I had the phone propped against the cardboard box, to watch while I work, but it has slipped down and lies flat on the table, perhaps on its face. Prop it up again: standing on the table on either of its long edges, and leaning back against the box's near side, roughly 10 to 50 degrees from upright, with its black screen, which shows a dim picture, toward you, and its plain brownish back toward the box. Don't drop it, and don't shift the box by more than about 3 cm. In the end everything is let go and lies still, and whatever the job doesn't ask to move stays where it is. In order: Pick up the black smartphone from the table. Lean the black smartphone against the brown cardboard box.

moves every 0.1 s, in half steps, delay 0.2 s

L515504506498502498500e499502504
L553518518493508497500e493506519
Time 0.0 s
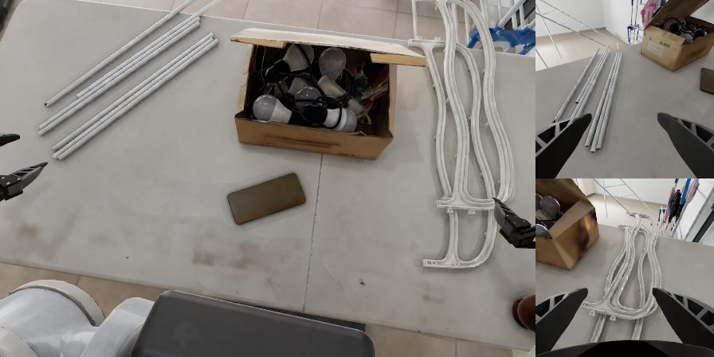C573 R616663291486559579599500517083e568651193 L389662316556557560574499432082e386609207

L606532533489516496500e488512540
L651542536483524496500e484514557
L678546526480530501500e482512571
L685544505479534505500e483506577
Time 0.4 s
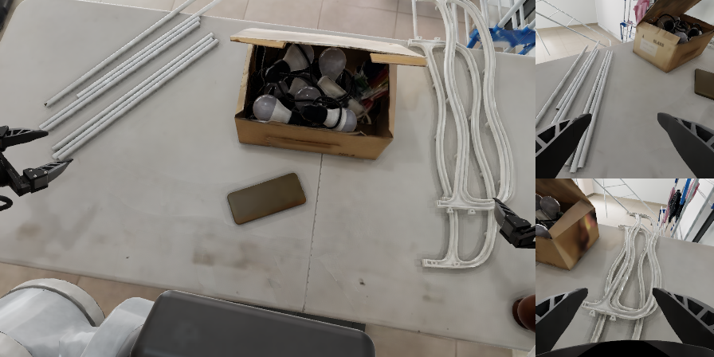C573 R616663291486559579599500517083e568651193 L404667320561559552569492428082e384610212

L675542480477534511500e486500579
L652542461479532519500e487492575
L620536448483532523500e490486568
L584530443487528522500e492482556
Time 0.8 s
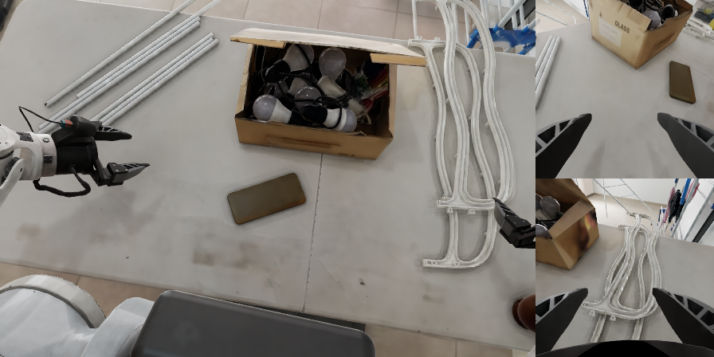C573 R616663291486559579599500517083e568651193 L442679319565572524550482416082e381610229

L553522452491520520500e494484541
L528514470496512513500e498490525
L510504488499504504500e500496510
hold
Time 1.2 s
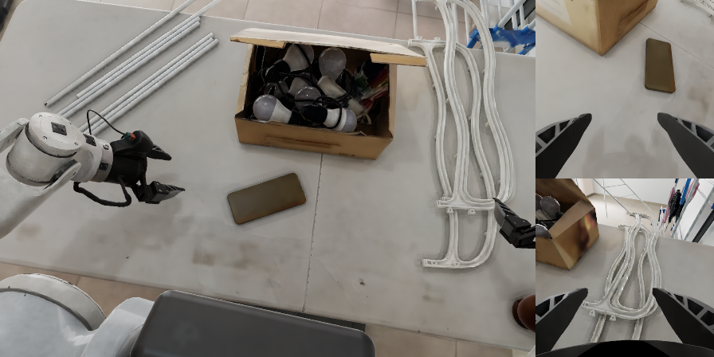C573 R616663291486559579599500517083e568651193 L454683310558581510541482410082e379608237

hold
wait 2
L504500499e500500502
L509502503e501504504
L517506504502496498500e503510504
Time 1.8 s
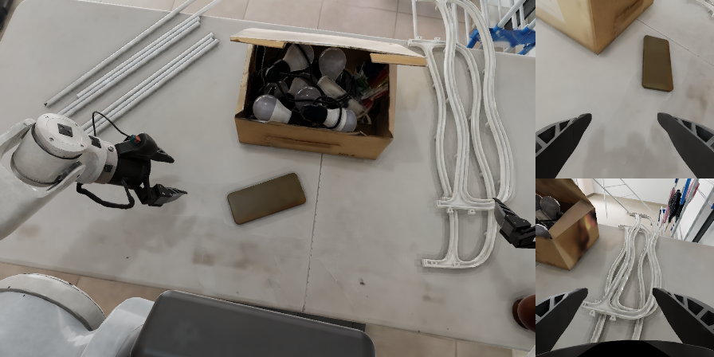C573 R616663291486559579599500517083e568651193 L455684309557582509540482410082e379608239

L525508506501494496500e505514503
L535510503501494496500e507520507
L541512506501494496500e508522511
L551514502501494496500e510526515
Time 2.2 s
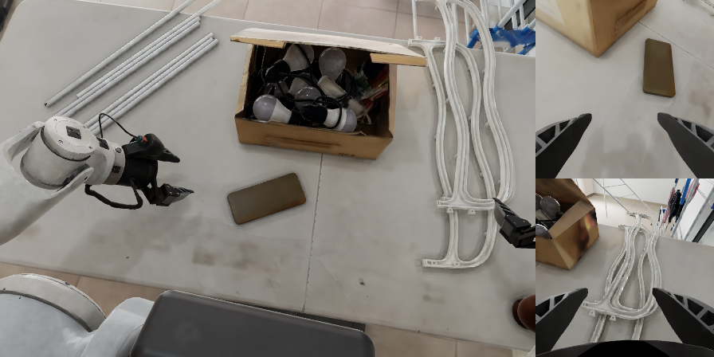C573 R616663291486559579599500517083e568651193 L459685310558581512543483411082e380610240

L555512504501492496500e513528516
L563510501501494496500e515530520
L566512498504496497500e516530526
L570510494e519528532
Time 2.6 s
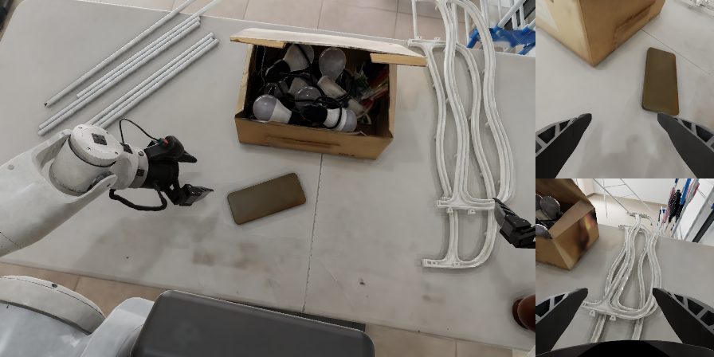C573 R616663291486559579599500517083e568651193 L470689311559579516547482414082e383615244

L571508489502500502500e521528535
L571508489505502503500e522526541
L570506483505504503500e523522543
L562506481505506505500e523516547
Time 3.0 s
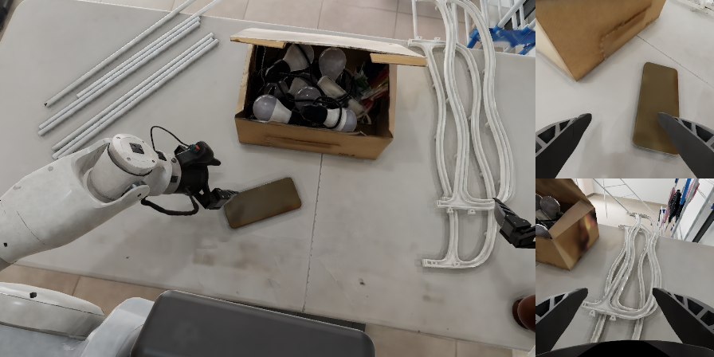C573 R616663291486559579599500517083e568651193 L484691309558580519549485414082e387621251

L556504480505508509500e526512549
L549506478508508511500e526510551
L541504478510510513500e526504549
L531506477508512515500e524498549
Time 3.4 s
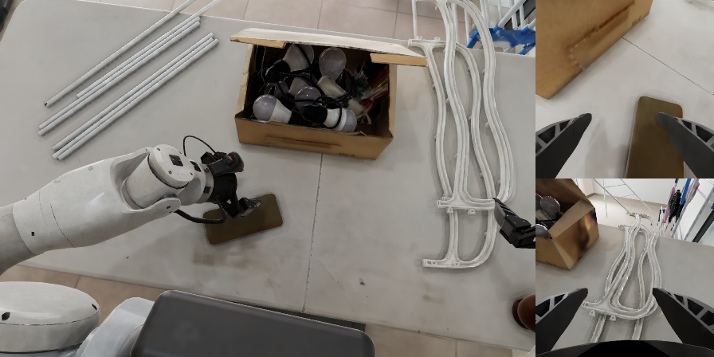C573 R616663291486559579599500517083e568651193 L495693306553582520546492412082e392623260

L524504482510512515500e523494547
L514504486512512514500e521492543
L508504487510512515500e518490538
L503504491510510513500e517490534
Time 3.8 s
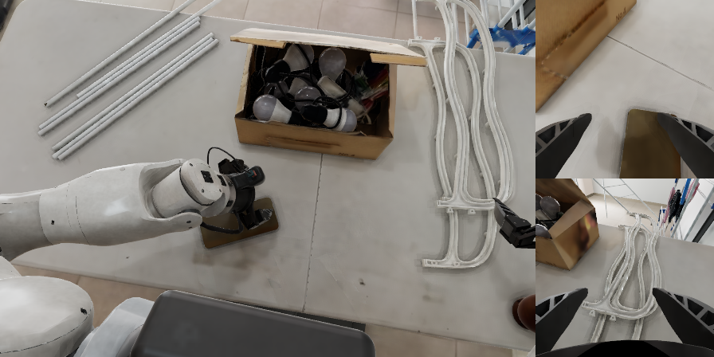C573 R616663291486559579599500517083e568651193 L499694302545586523539504408082e396623269

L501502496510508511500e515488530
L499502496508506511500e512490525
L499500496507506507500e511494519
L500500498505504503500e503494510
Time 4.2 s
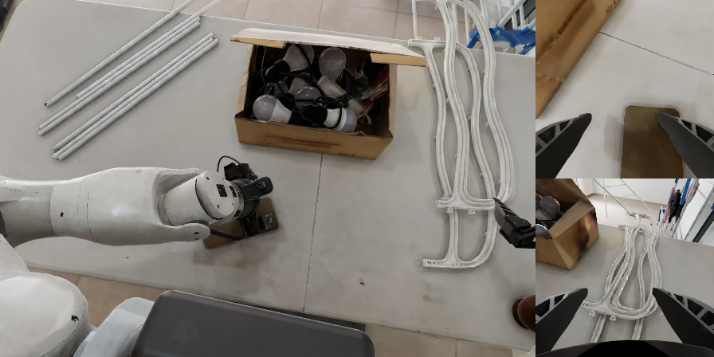C573 R616663291486559579599500517083e568651193 L499695301538589526533513407082e399621275

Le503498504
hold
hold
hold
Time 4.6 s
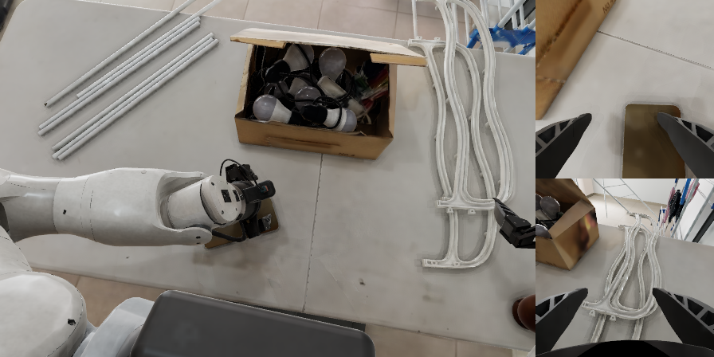C573 R616663291486559579599500517083e568651193 L499695300537589528531516406082e400620277

hold
L497500492498502502500e501494506
L488500473497502507500e500480516
L471500454496504513500e500464526
L449500443495504519500e498450529
L433498447493502523500e496446527
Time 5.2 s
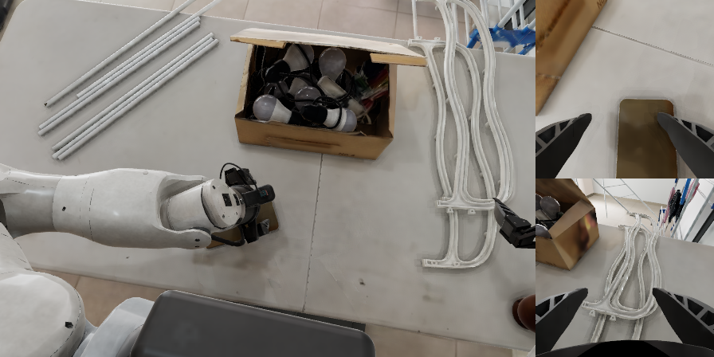C573 R616663291486559579599500517083e568651193 L496696295533591525529515406082e400616280

L433498456495500521500e497452521
L451498473498498514500e496466511
L480498489e499486504
hold
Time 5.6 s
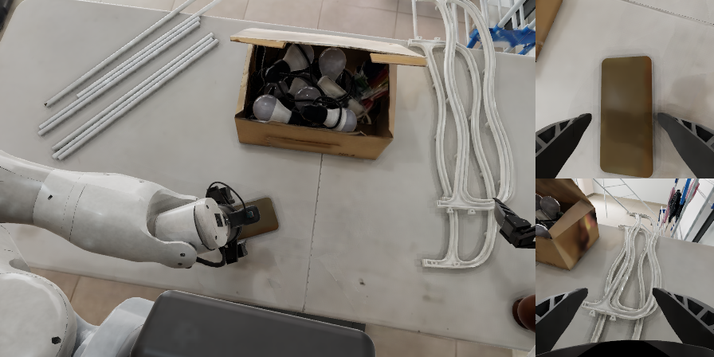C573 R616663291486559579599500517083e568651193 L483696286519596521527516405082e400608284

hold
hold
hold
R500500500500500500460 L500504500
R500500500500500500460 L498508500
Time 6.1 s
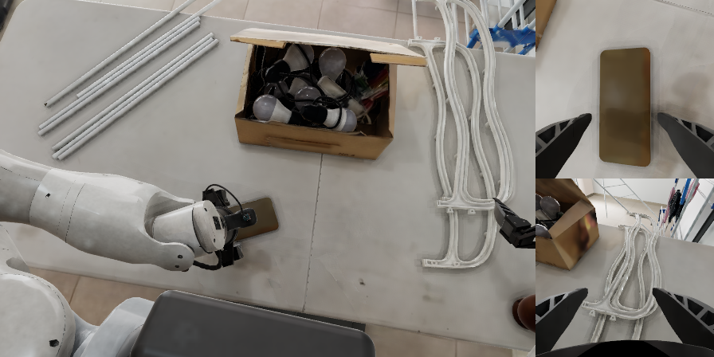C573 R616663291486559579599500517083e568651193 L483696286519596521527516405082e400607284

R500500500500500500468e513488478 L498510502
R500500500500500500488e518484471 L496510503500502500500e508484513
R499504496 L498510500e511480517
L499508504
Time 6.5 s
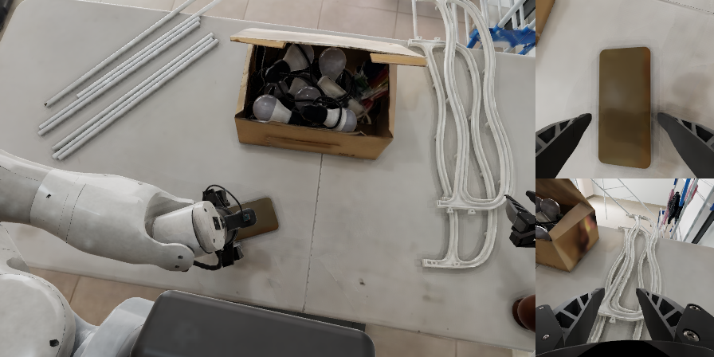C573 R616663291487559579599500517039e569650191 L483697285519596521527515405082e400606285

L499510504
Re515486478 L499510504
Re517484475 L498510502e510490513
R500504498 L498512500e512488514
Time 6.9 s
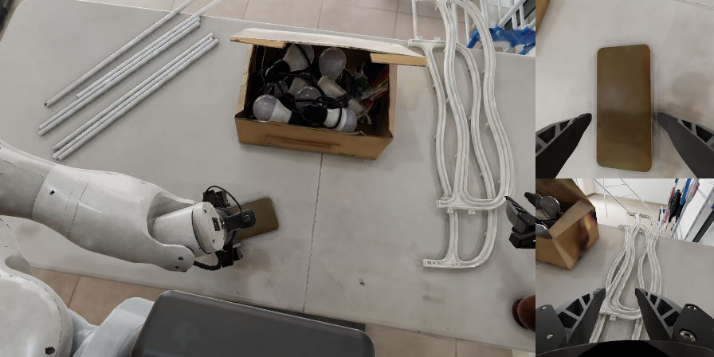C573 R616663291487559580599500517039e570649190 L483698286519596521526516405082e402604287

L498510502
L498510502
L499506506
L497506507
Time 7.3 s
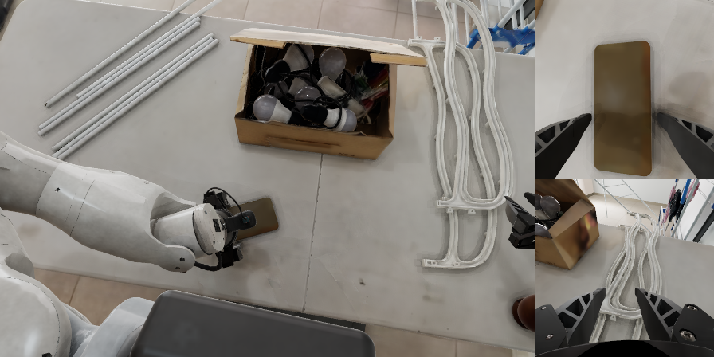C573 R616663291486559579599500517039e572647188 L483700286520596521526516405082e403603289

Re510490486 L497506507e507488509
Re510490486 L497506509498500498500e505482509
L498504510494500499500
L496504513
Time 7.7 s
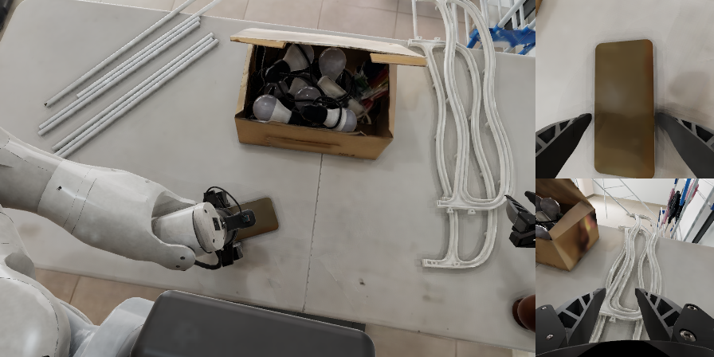C573 R616663291486559579599500517039e572647187 L483701286520596520526514404082e404602289

L495506509496498499500
L497508507490500498500
L497508509491500497500
L496508511492498499500
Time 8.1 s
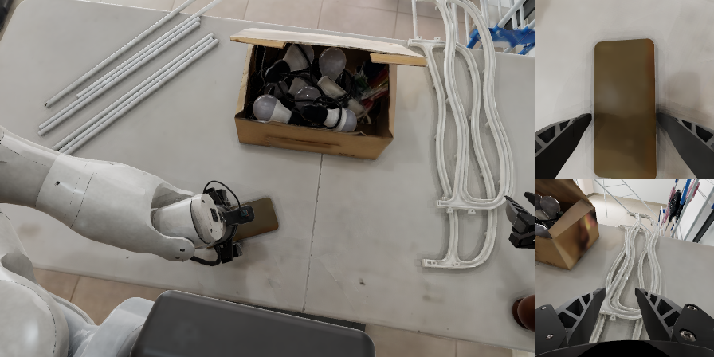C573 R616663291486559579599500517039e573646186 L483702287522597514526508404082e403600290

L495510507488498498500e501482506
L495506509491500497500e503484506
L496506511
L497508509500498500500
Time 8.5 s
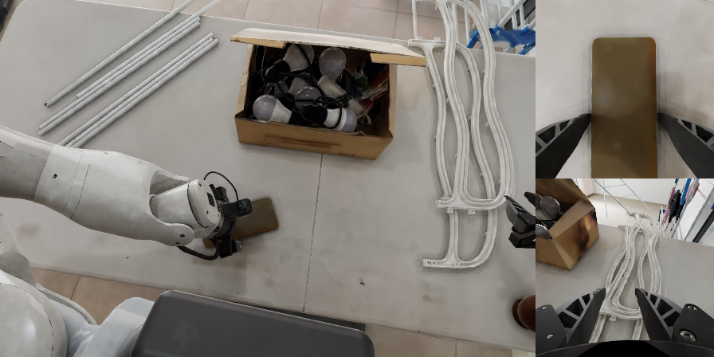C573 R616663291486559579599500517039e573646186 L482703287524597506526500404082e403598290

L497510507
L497510507
L500500500
L500500500500500500500
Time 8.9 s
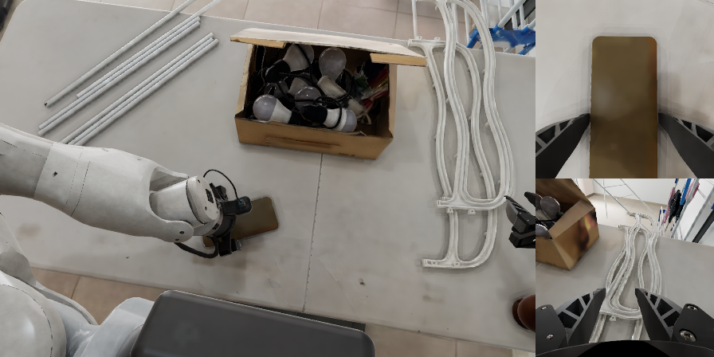C573 R616663291486559579599500517039e573646186 L483704287524597506527499404083e403597290

hold
hold
hold
hold
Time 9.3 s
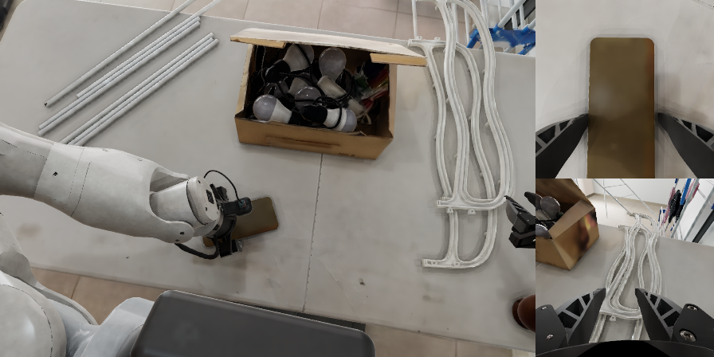C573 R616663291486559579599500517039e573646186 L483704287525597506527499404083e403597290

L498500502500500500460
L500500502500500500460
L500500500500500500460
L500500500500500500460
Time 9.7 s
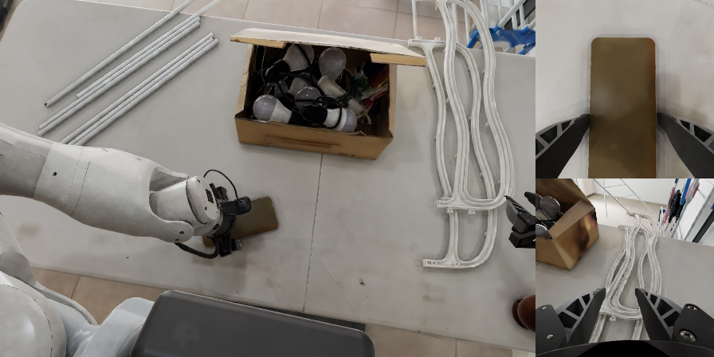C573 R616663291486559579599500517039e573646186 L483704287525597506527499404080e403597290

L500500500500500500460
L502484500
L502468502498498498490
L517446504489490494490
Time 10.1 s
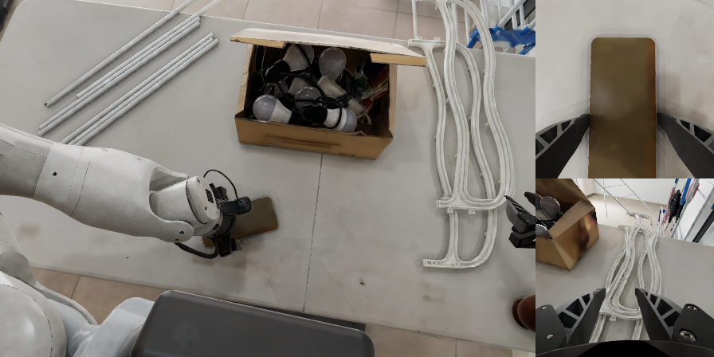C573 R616663291486559579599500517039e573646186 L483703287524597506527499404080e403597290

L527436504480484489490
L536444509480482487490
L532458509478480487490
L530468510478480487490
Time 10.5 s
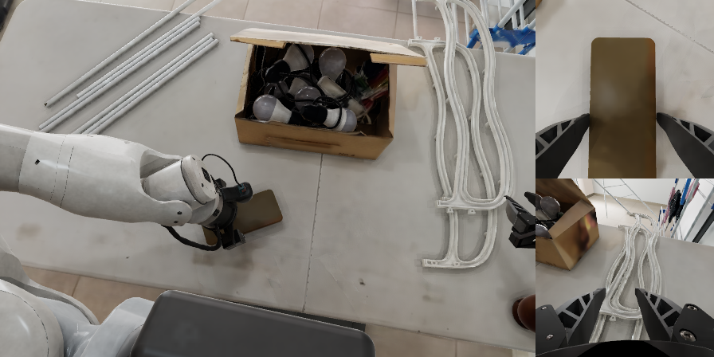C573 R616663291486559579599500517039e573646186 L487692288530595497536485408080e400593288

L530472514478480489490e503484504
L532472511478480487490e507486507
L530472514478480487490
L528474510478480489490
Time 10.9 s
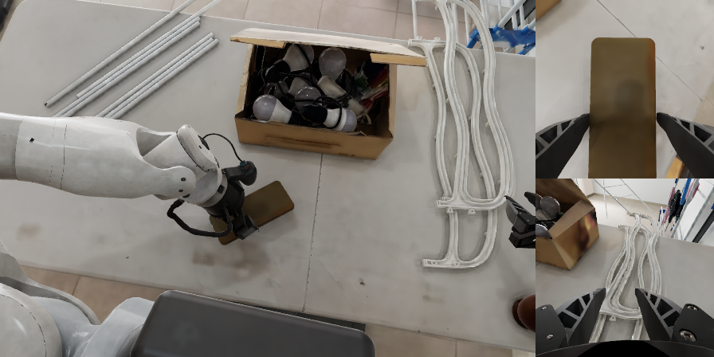C573 R616663291486559579599500517039e573646186 L493686289540591486547467418080e400591288

L530472514478480489490
L528476510482482489490
L522480509486486490490
L512490502491494495490
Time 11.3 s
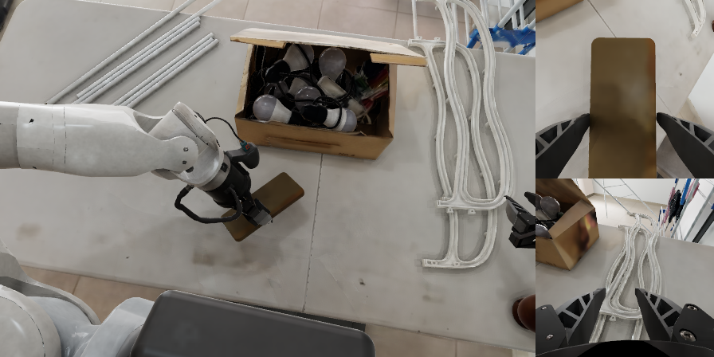C573 R616663291486559579599500517039e573646186 L499681291549585478554451432080e400590288

L504496501
hold
hold
hold
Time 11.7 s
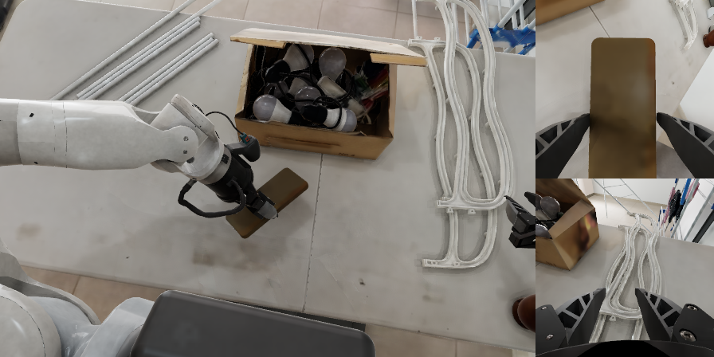C573 R616663291486559579599500517039e573646186 L500680292551583477555448435080e400590289

hold
R498502502499498496500e500500500
R491508509498492488500e502498498
R481514519498484474500e505496495
R466516527501474464500e505494493
R448518534501464455500e507492493
R431518541502456449500e511490492
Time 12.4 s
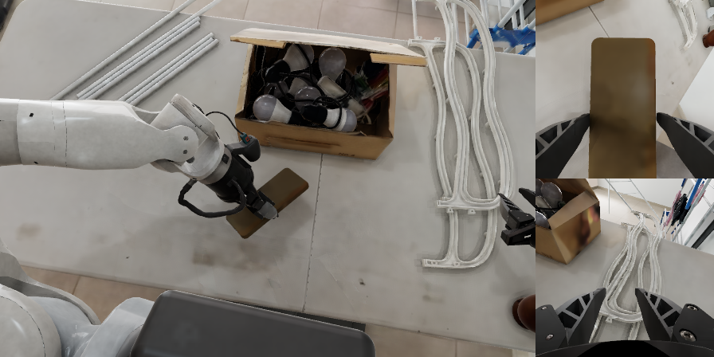C573 R613666295488562578595483527039e574645185 L500680291551583477555448435080e400590289

R408514544506448446500e513488490
R383512544512440446500e510488488
R360508537517432449500e510488488
R338506522519426455500e512486488
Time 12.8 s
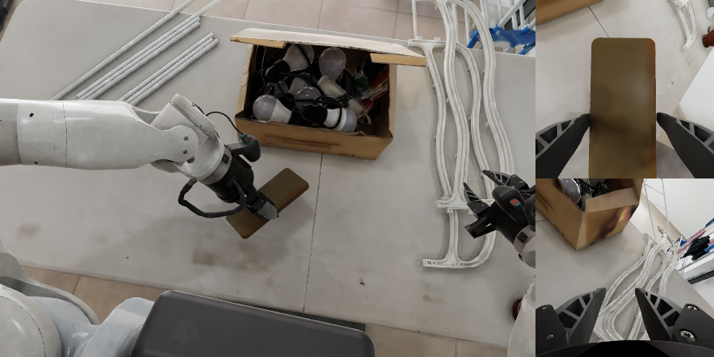C573 R596669304486563577565448555039e576643183 L500680291551583477555448435080e400590289

R321502507522424460500e512486488
R310500486524424468500e510486488
R309498464523424476500e508486489
R316496445522426483500e508488489
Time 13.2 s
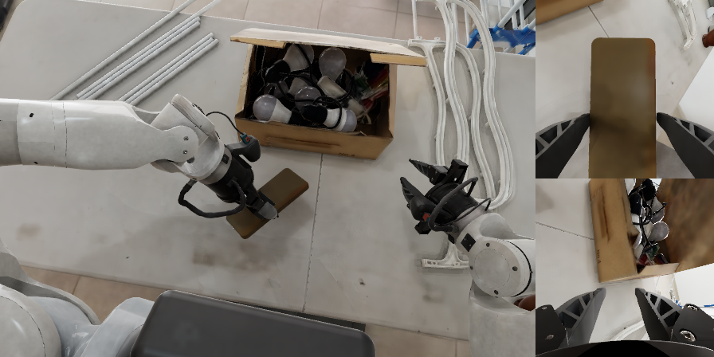C573 R566669306467559574518427566039e578641181 L500680291551583477555448435080e400590289

R334492432520432487500e508488489
R357492426517442493500e507488491
R384492430514452496500e507490491
R417492444510464499500e505494495
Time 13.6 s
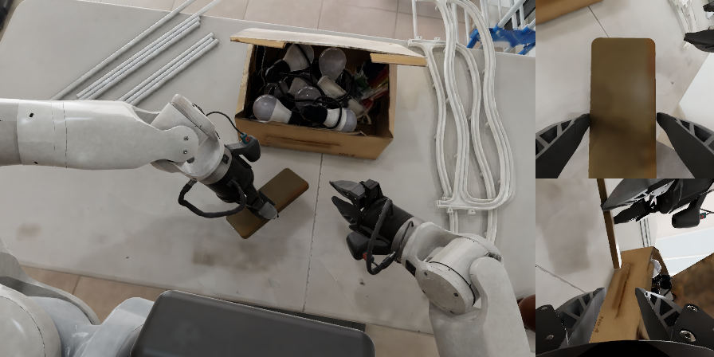C573 R527668293437553557474417549039e580638179 L500680291551583477555448435080e400590289

R452492465506480499500e502496498
R482498487502492500500e500498498
R495498497
hold
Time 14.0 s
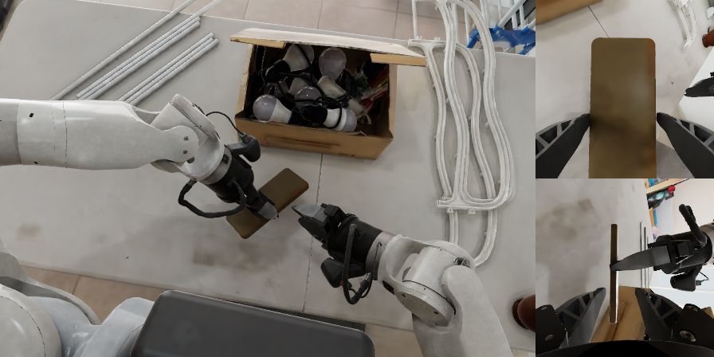C573 R516667286428551547466415540039e581637178 L500680291551583477555448435080e400590289

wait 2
L512488486
L524474470
L529468467
L526472472
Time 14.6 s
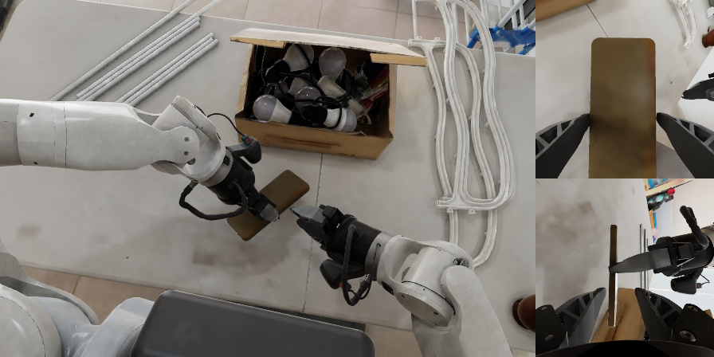C573 R515667285428551547466415540039e581637178 L502677288551583476555447436080e401590289

L521480479
L516484483
L509492493
L504496499
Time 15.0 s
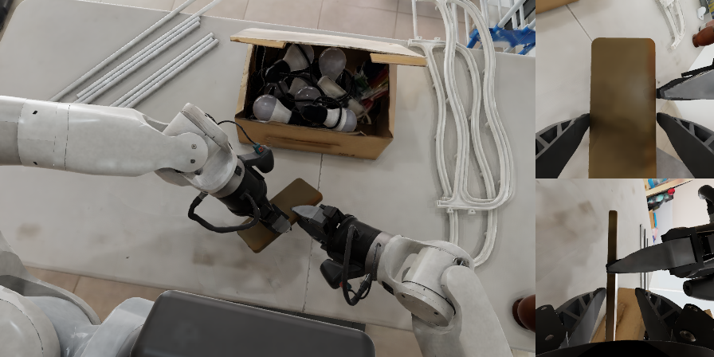C573 R516667285428551547466415540039e581637178 L506673283551583476555447435080e402589290

hold
hold
R500504500500500500491
R500508500500500500491
R502512500500500500495
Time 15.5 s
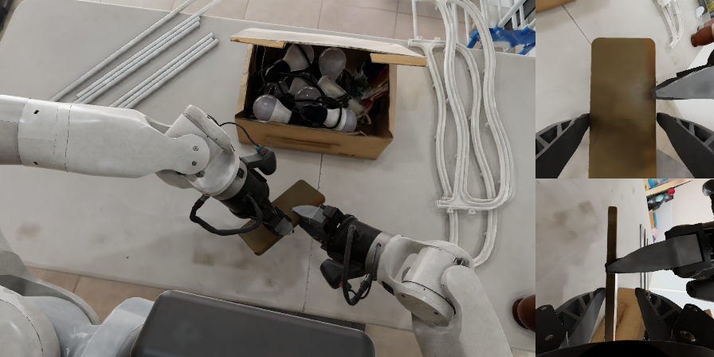C573 R515667286428551547466415540036e581637178 L507673283551583476555447435080e403588291

R500512498
R500512498
R498512498
R500508498
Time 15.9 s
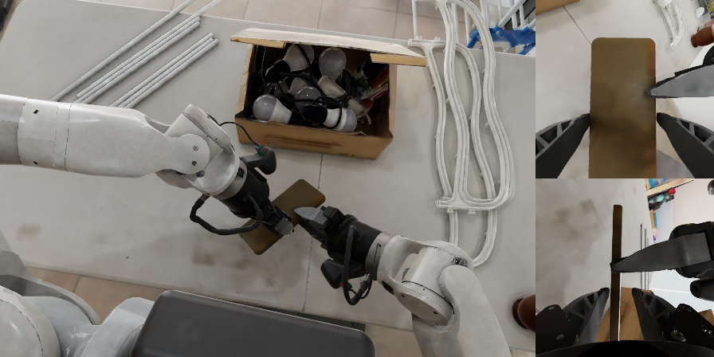C573 R516669286428551547466415539031e580637178 L507673283551583476555447435080e403588291

hold
hold
hold
hold
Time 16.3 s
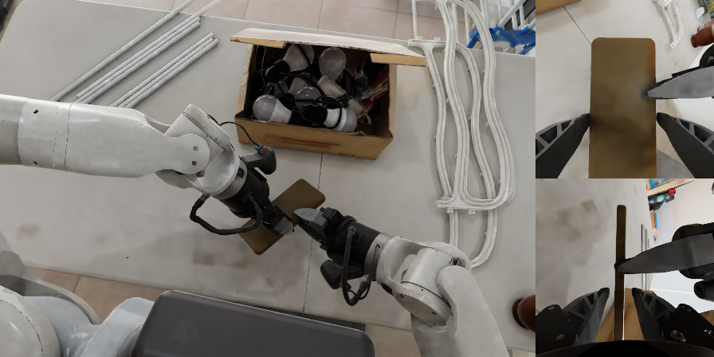C573 R516670285428551547466415540031e580637178 L507673283551583476555447435080e403588291

R500502500498502500469
R500500500498502500469
R498500500500500500483
R500504498500500498488
R500504500500500498488
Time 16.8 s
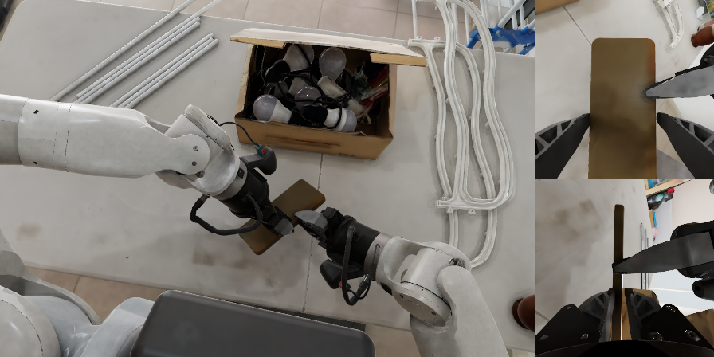C573 R516669286428550547467415540013e580637178 L507673283551583476555447435080e403588291

R502502500500500498488
hold
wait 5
L500500500500500500514
L500498500
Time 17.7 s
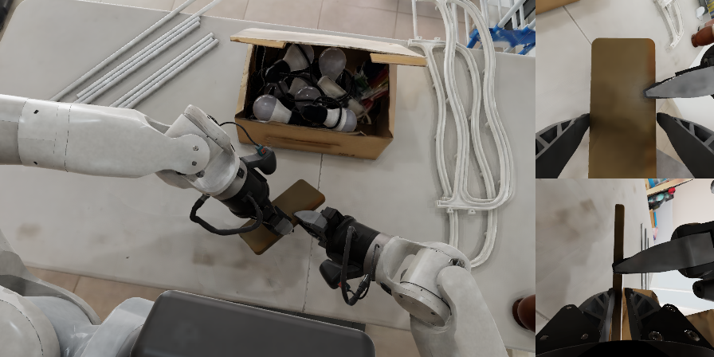C573 R516669286428551548466415540013e580637178 L507673283551583476555448435080e403588291

L496492501
R498496500 L490488503
R498496500 L486484504
R498496500 L482482505
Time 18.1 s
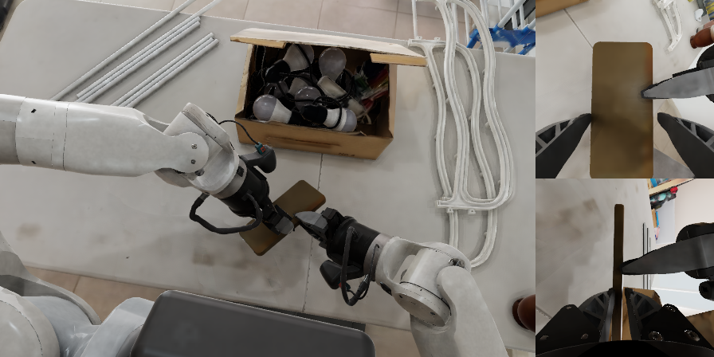C573 R516670285429552547465416541013e580637177 L507671284552582477555447435082e402587290

R498496500 L486486502
R501498508496504499490 L486486502
R504500514490508498490 L482482505500498500500
R501498510494506499490 L486486504
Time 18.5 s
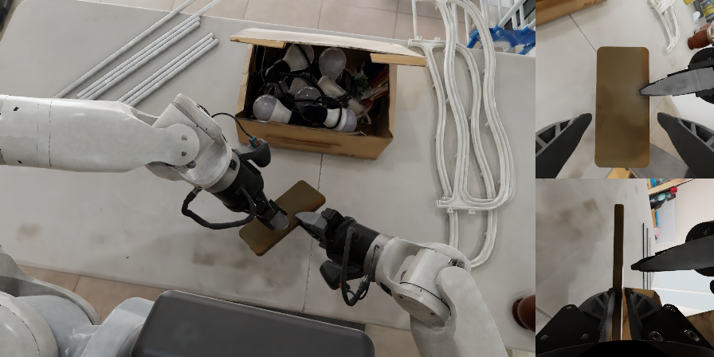C573 R517671286430553547465416543013e580638178 L504667285552582477555447435082e399586287

R504500516490510498490 L486488502502500498500
R509504523481516497490 L484486504504498497500
R506496523486512498490 L485488506
R506498523487512496490 L487490506504498497500
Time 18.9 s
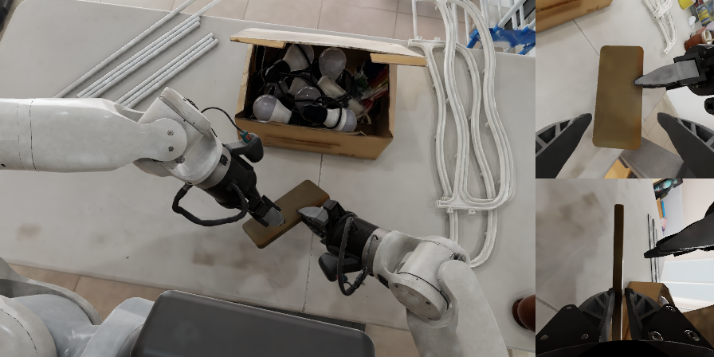C573 R519672289435560547467423554013e580640182 L502663286554581479555447436082e395585284

R510502525483516494490 L485490508505496495500
R505500521485514496490 L487492506
R506500523485512496490 L488492504504498497500
R510504525481516497490 L487490506505496495500
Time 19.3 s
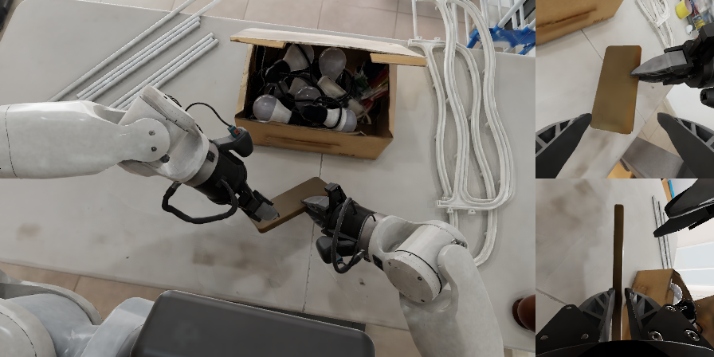C573 R521673293443568546471431566013e579644189 L500661288557580482555447436082e391585279

R508502525485514496490 L487492506
R506502523485512496490 L489492506504498497500e487494482
R510506525481516495490e513508559 L487492508506496497500
R510504525485514496490e524498555 L487494506504496497500
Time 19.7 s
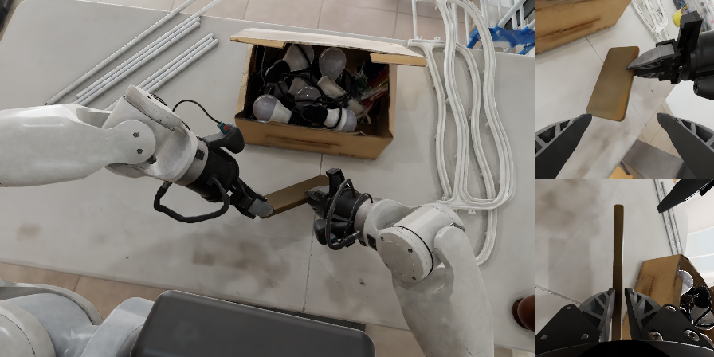C573 R523674297450575542476441577013e578648198 L498658290560579486555447435082e388585274

R509506523485512494490 L486494504504496497500
R511508523481516495490 L485494506503496495500
R508504525485514496490e521492558 L488494504
R508506525485512494490e531484560 L488494504504498497500
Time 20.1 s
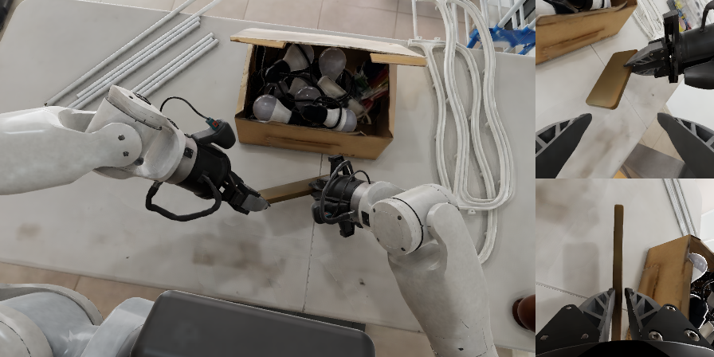C573 R525676301456582538483451586013e580649207 L496656291563577490555447435082e385585270

R516510524481514493490 L487492506506496497500
R511506523483514494490 L487492506504496497500
R508504523487512496490e520482552 L492494503502498498500
R507506519487512496490e528474552 L492498503502498500500
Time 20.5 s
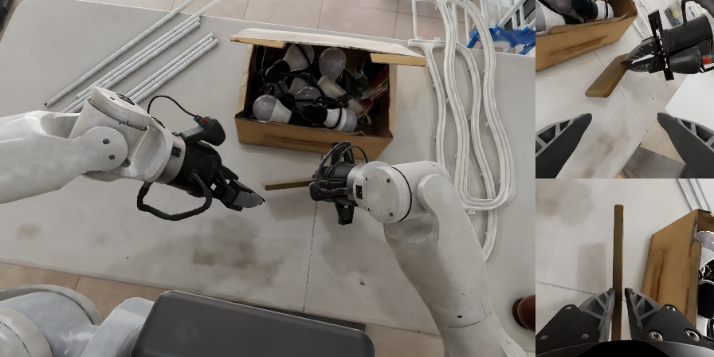C573 R527678305463588531491463593013e583647219 L494654293566575494555447435082e383586265

R515508520487512494490 L492500501
R509506517487508496490 L494500501502500500500
R504506516489508496490e516478540 L496502501
R504504516491508497490e524472539 L498504498
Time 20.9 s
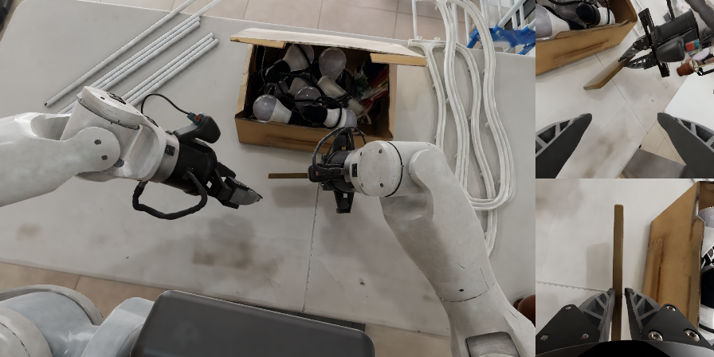C573 R529679309468592524499474597013e586643228 L493653294567574496555447435082e382587263

R510506513491506495490 L498504498
R508504513491508497490 L498504498
R503504510491506497490 L498504498
R503504510493506497490e518472528 L498504498
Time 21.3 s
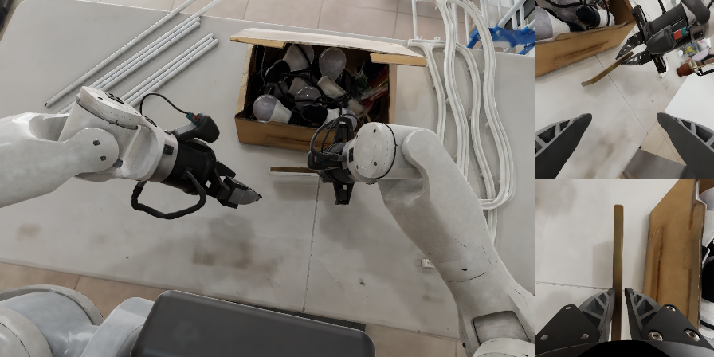C573 R530680311472594520504481598013e589640235 L493653294567574496555447435082e381587262

R503502508496504499490e526466524 L498504498
R509502509495504497490
R505504507493504497490
R503504508494504499490
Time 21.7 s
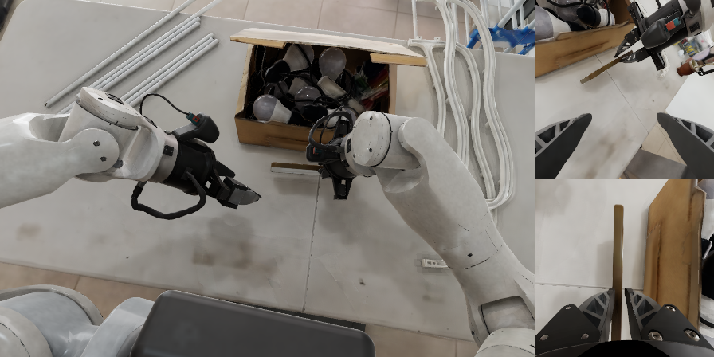C573 R531681313474595517507484599013e591636239 L492653294567574496555447435082e381587262

R503502510494506499490e516472524
R503504510493506497490e518464528
R510504511495504495490
R505504509493506497490
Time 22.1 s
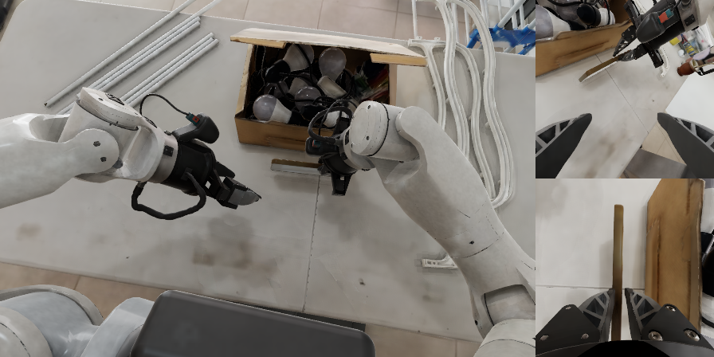C573 R532682314475596513511489599013e591633243 L492653294567574496555447435082e381587262

R503502508494506499490
R501502508496504499490e511472521
R503500504e515474516
R509500503
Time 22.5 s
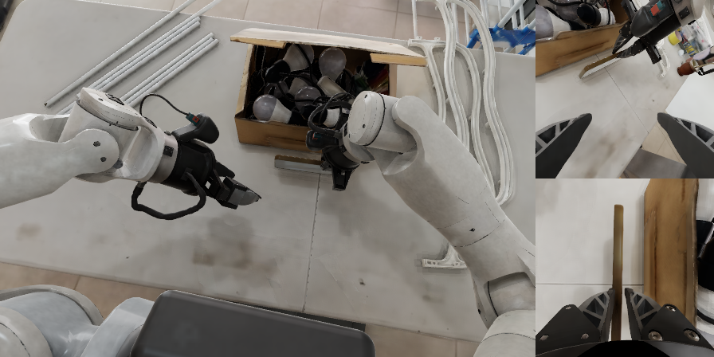C573 R532683315476597510514493599013e592630246 L492653294567574496555447435082e381587262

hold
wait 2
R500502502
R501506504
R499508506
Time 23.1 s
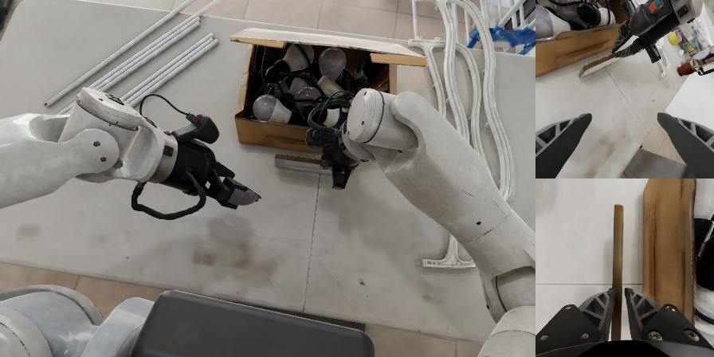C573 R533683315477597510515493599013e594628248 L492653294567574496555447435082e381587262

R497508507500502500490e505484509
R497508505e510480511
R505508505
R505508505
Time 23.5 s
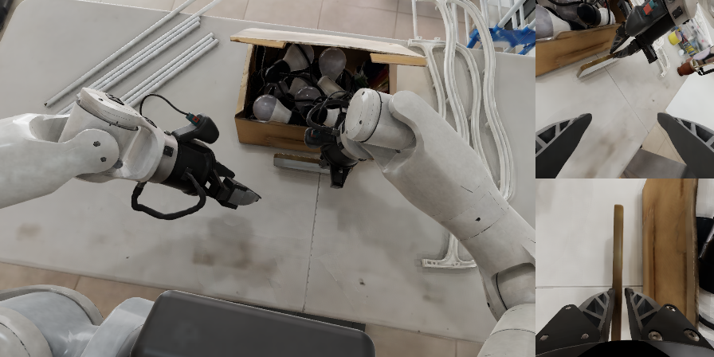C573 R532685316477597510515493599013e594627248 L492653294567574496555447435082e381587262

R501508504
R499508504
R496506503e505488507
R498506500e507486505
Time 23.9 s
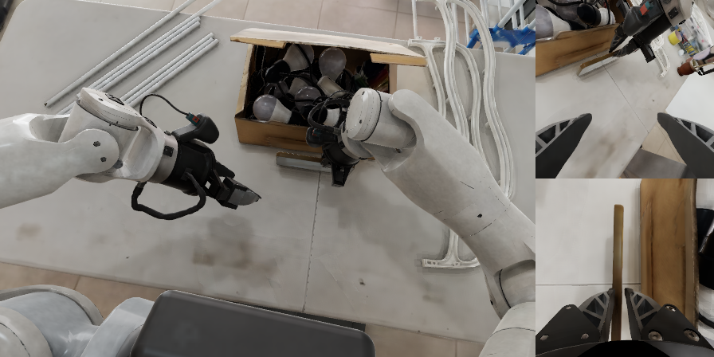C573 R533686318478597510516493599013e594625249 L492653294567574496555447435082e381587262

R504506501
R502508502
R498508500
R498508498
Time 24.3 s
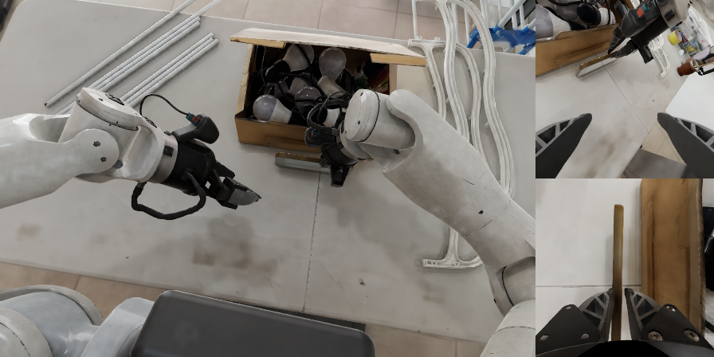C573 R533687318478597510515493599013e595625250 L492653294567574496555447435082e381587262

R496506499
R498506500
R498506500
R498508498e505492503
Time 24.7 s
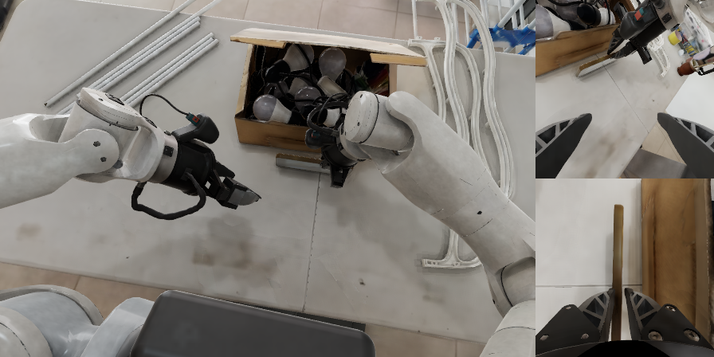C573 R533689318478597510516493599013e595625250 L492653294567574496555447435082e381587262

R496508499e505492503
R500500500
hold
hold
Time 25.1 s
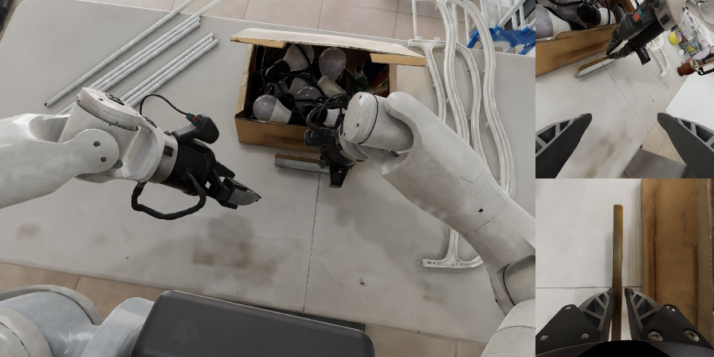C573 R533689318477597511515493599013e595624250 L492653294567574496555447435082e381587262

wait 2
R498502500506500499515
R498502500512500498515
R500500502524500496512
R501498508532500495500
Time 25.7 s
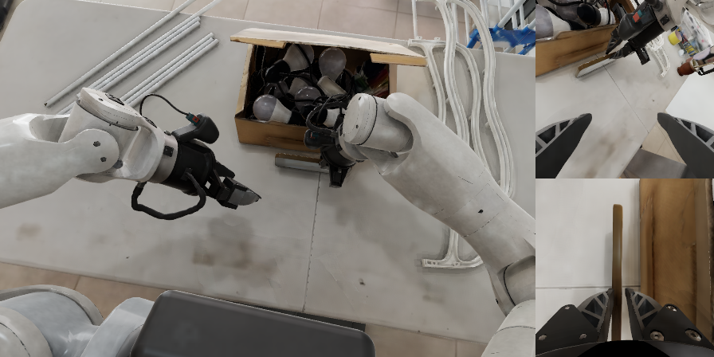C573 R533689318478597514515489598025e596624248 L492653294567574496555447435082e381587262

R500500510534498495500
R500500514534498497500
R502502512530500498500
R502502512526500496500e496526462
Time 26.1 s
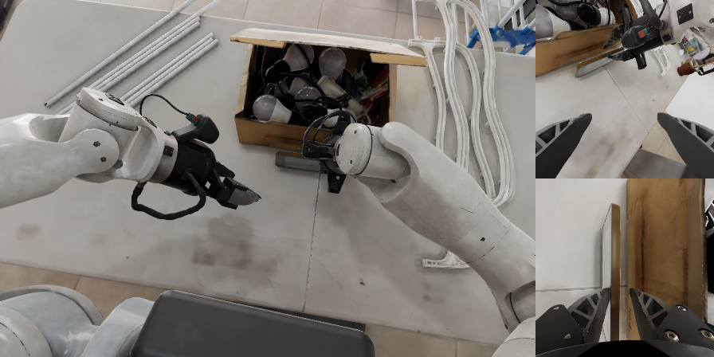C573 R533689322482591538515464592026e597627242 L492653294567574496555447435082e381587262

R499498504514500498500e494518477
R496494499
R495484495
R497478490
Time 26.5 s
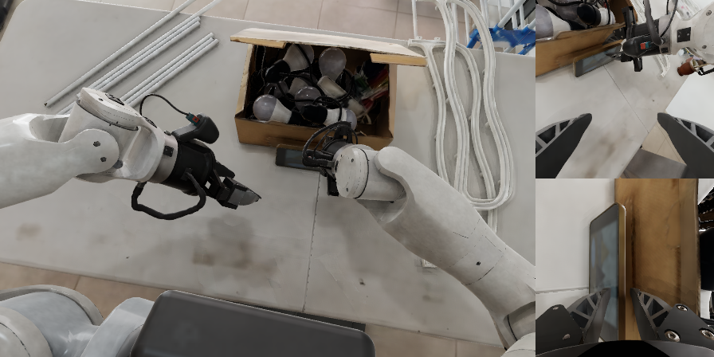C573 R534689324484586548514454588027e598630236 L492653294567574496555447435082e381587262

R497464482
R496456474
R499446470502498502500e515492478
R507442467503496504500e520490469
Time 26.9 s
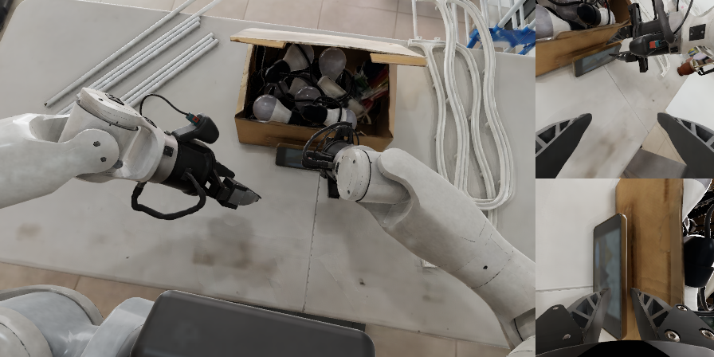C573 R533684321484586548514454588027e599628235 L492653294567574496555447435082e381587262

R516438457501494510500
R519436451502492516500
R520448459504492516500
R515464467504494512500
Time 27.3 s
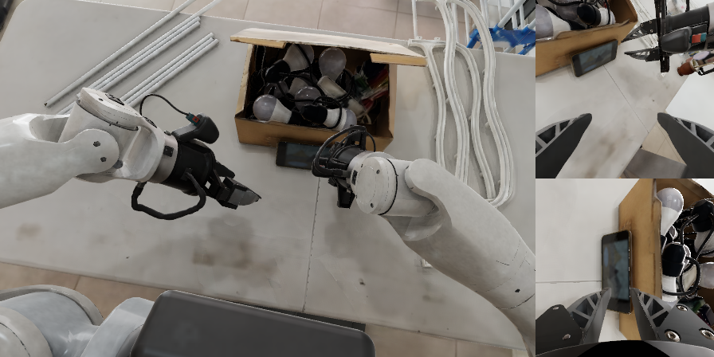C573 R536670312476584548514454588027e605624227 L492653294567574496555447435082e381587262

R508482483501498506500
R501494496
hold
hold
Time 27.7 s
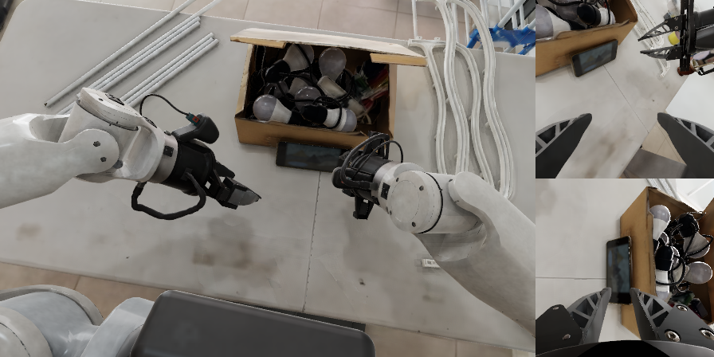C573 R538666308470582548514454588027e609619220 L492653294567574496555447435082e381587262

hold
hold
hold
hold
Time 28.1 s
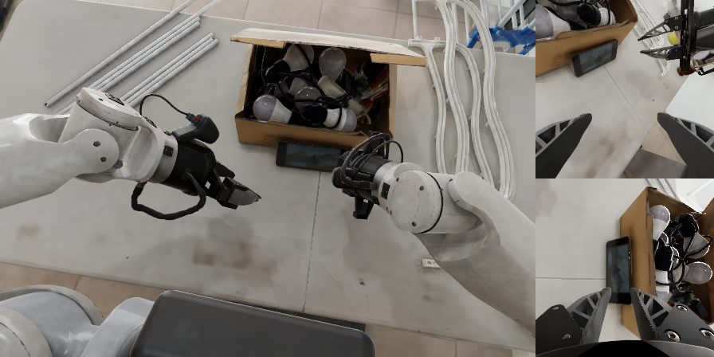C573 R538666308470582548514454588027e609619220 L492653294567574496555447435082e381587262

hold
hold
hold
hold
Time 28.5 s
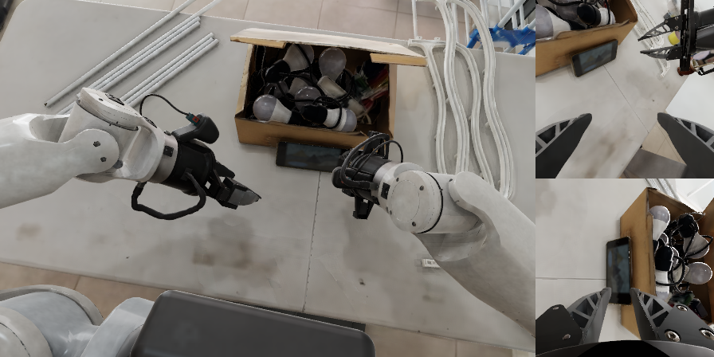C573 R538666308470582548514454588027e609619220 L492653294567574496555447435082e381587262

hold
hold
hold
hold
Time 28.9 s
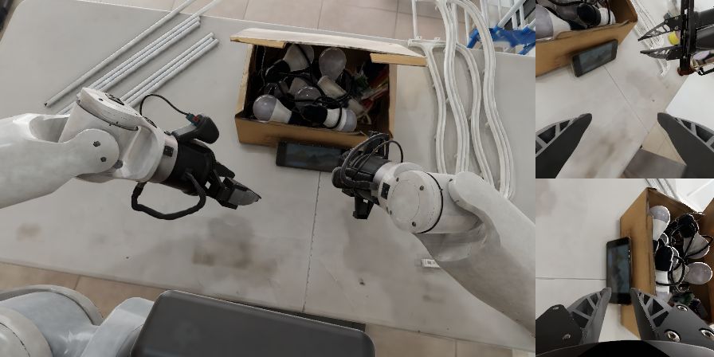C573 R538666308470582548514454588027e609619220 L492653294567574496555447435082e381587262

done
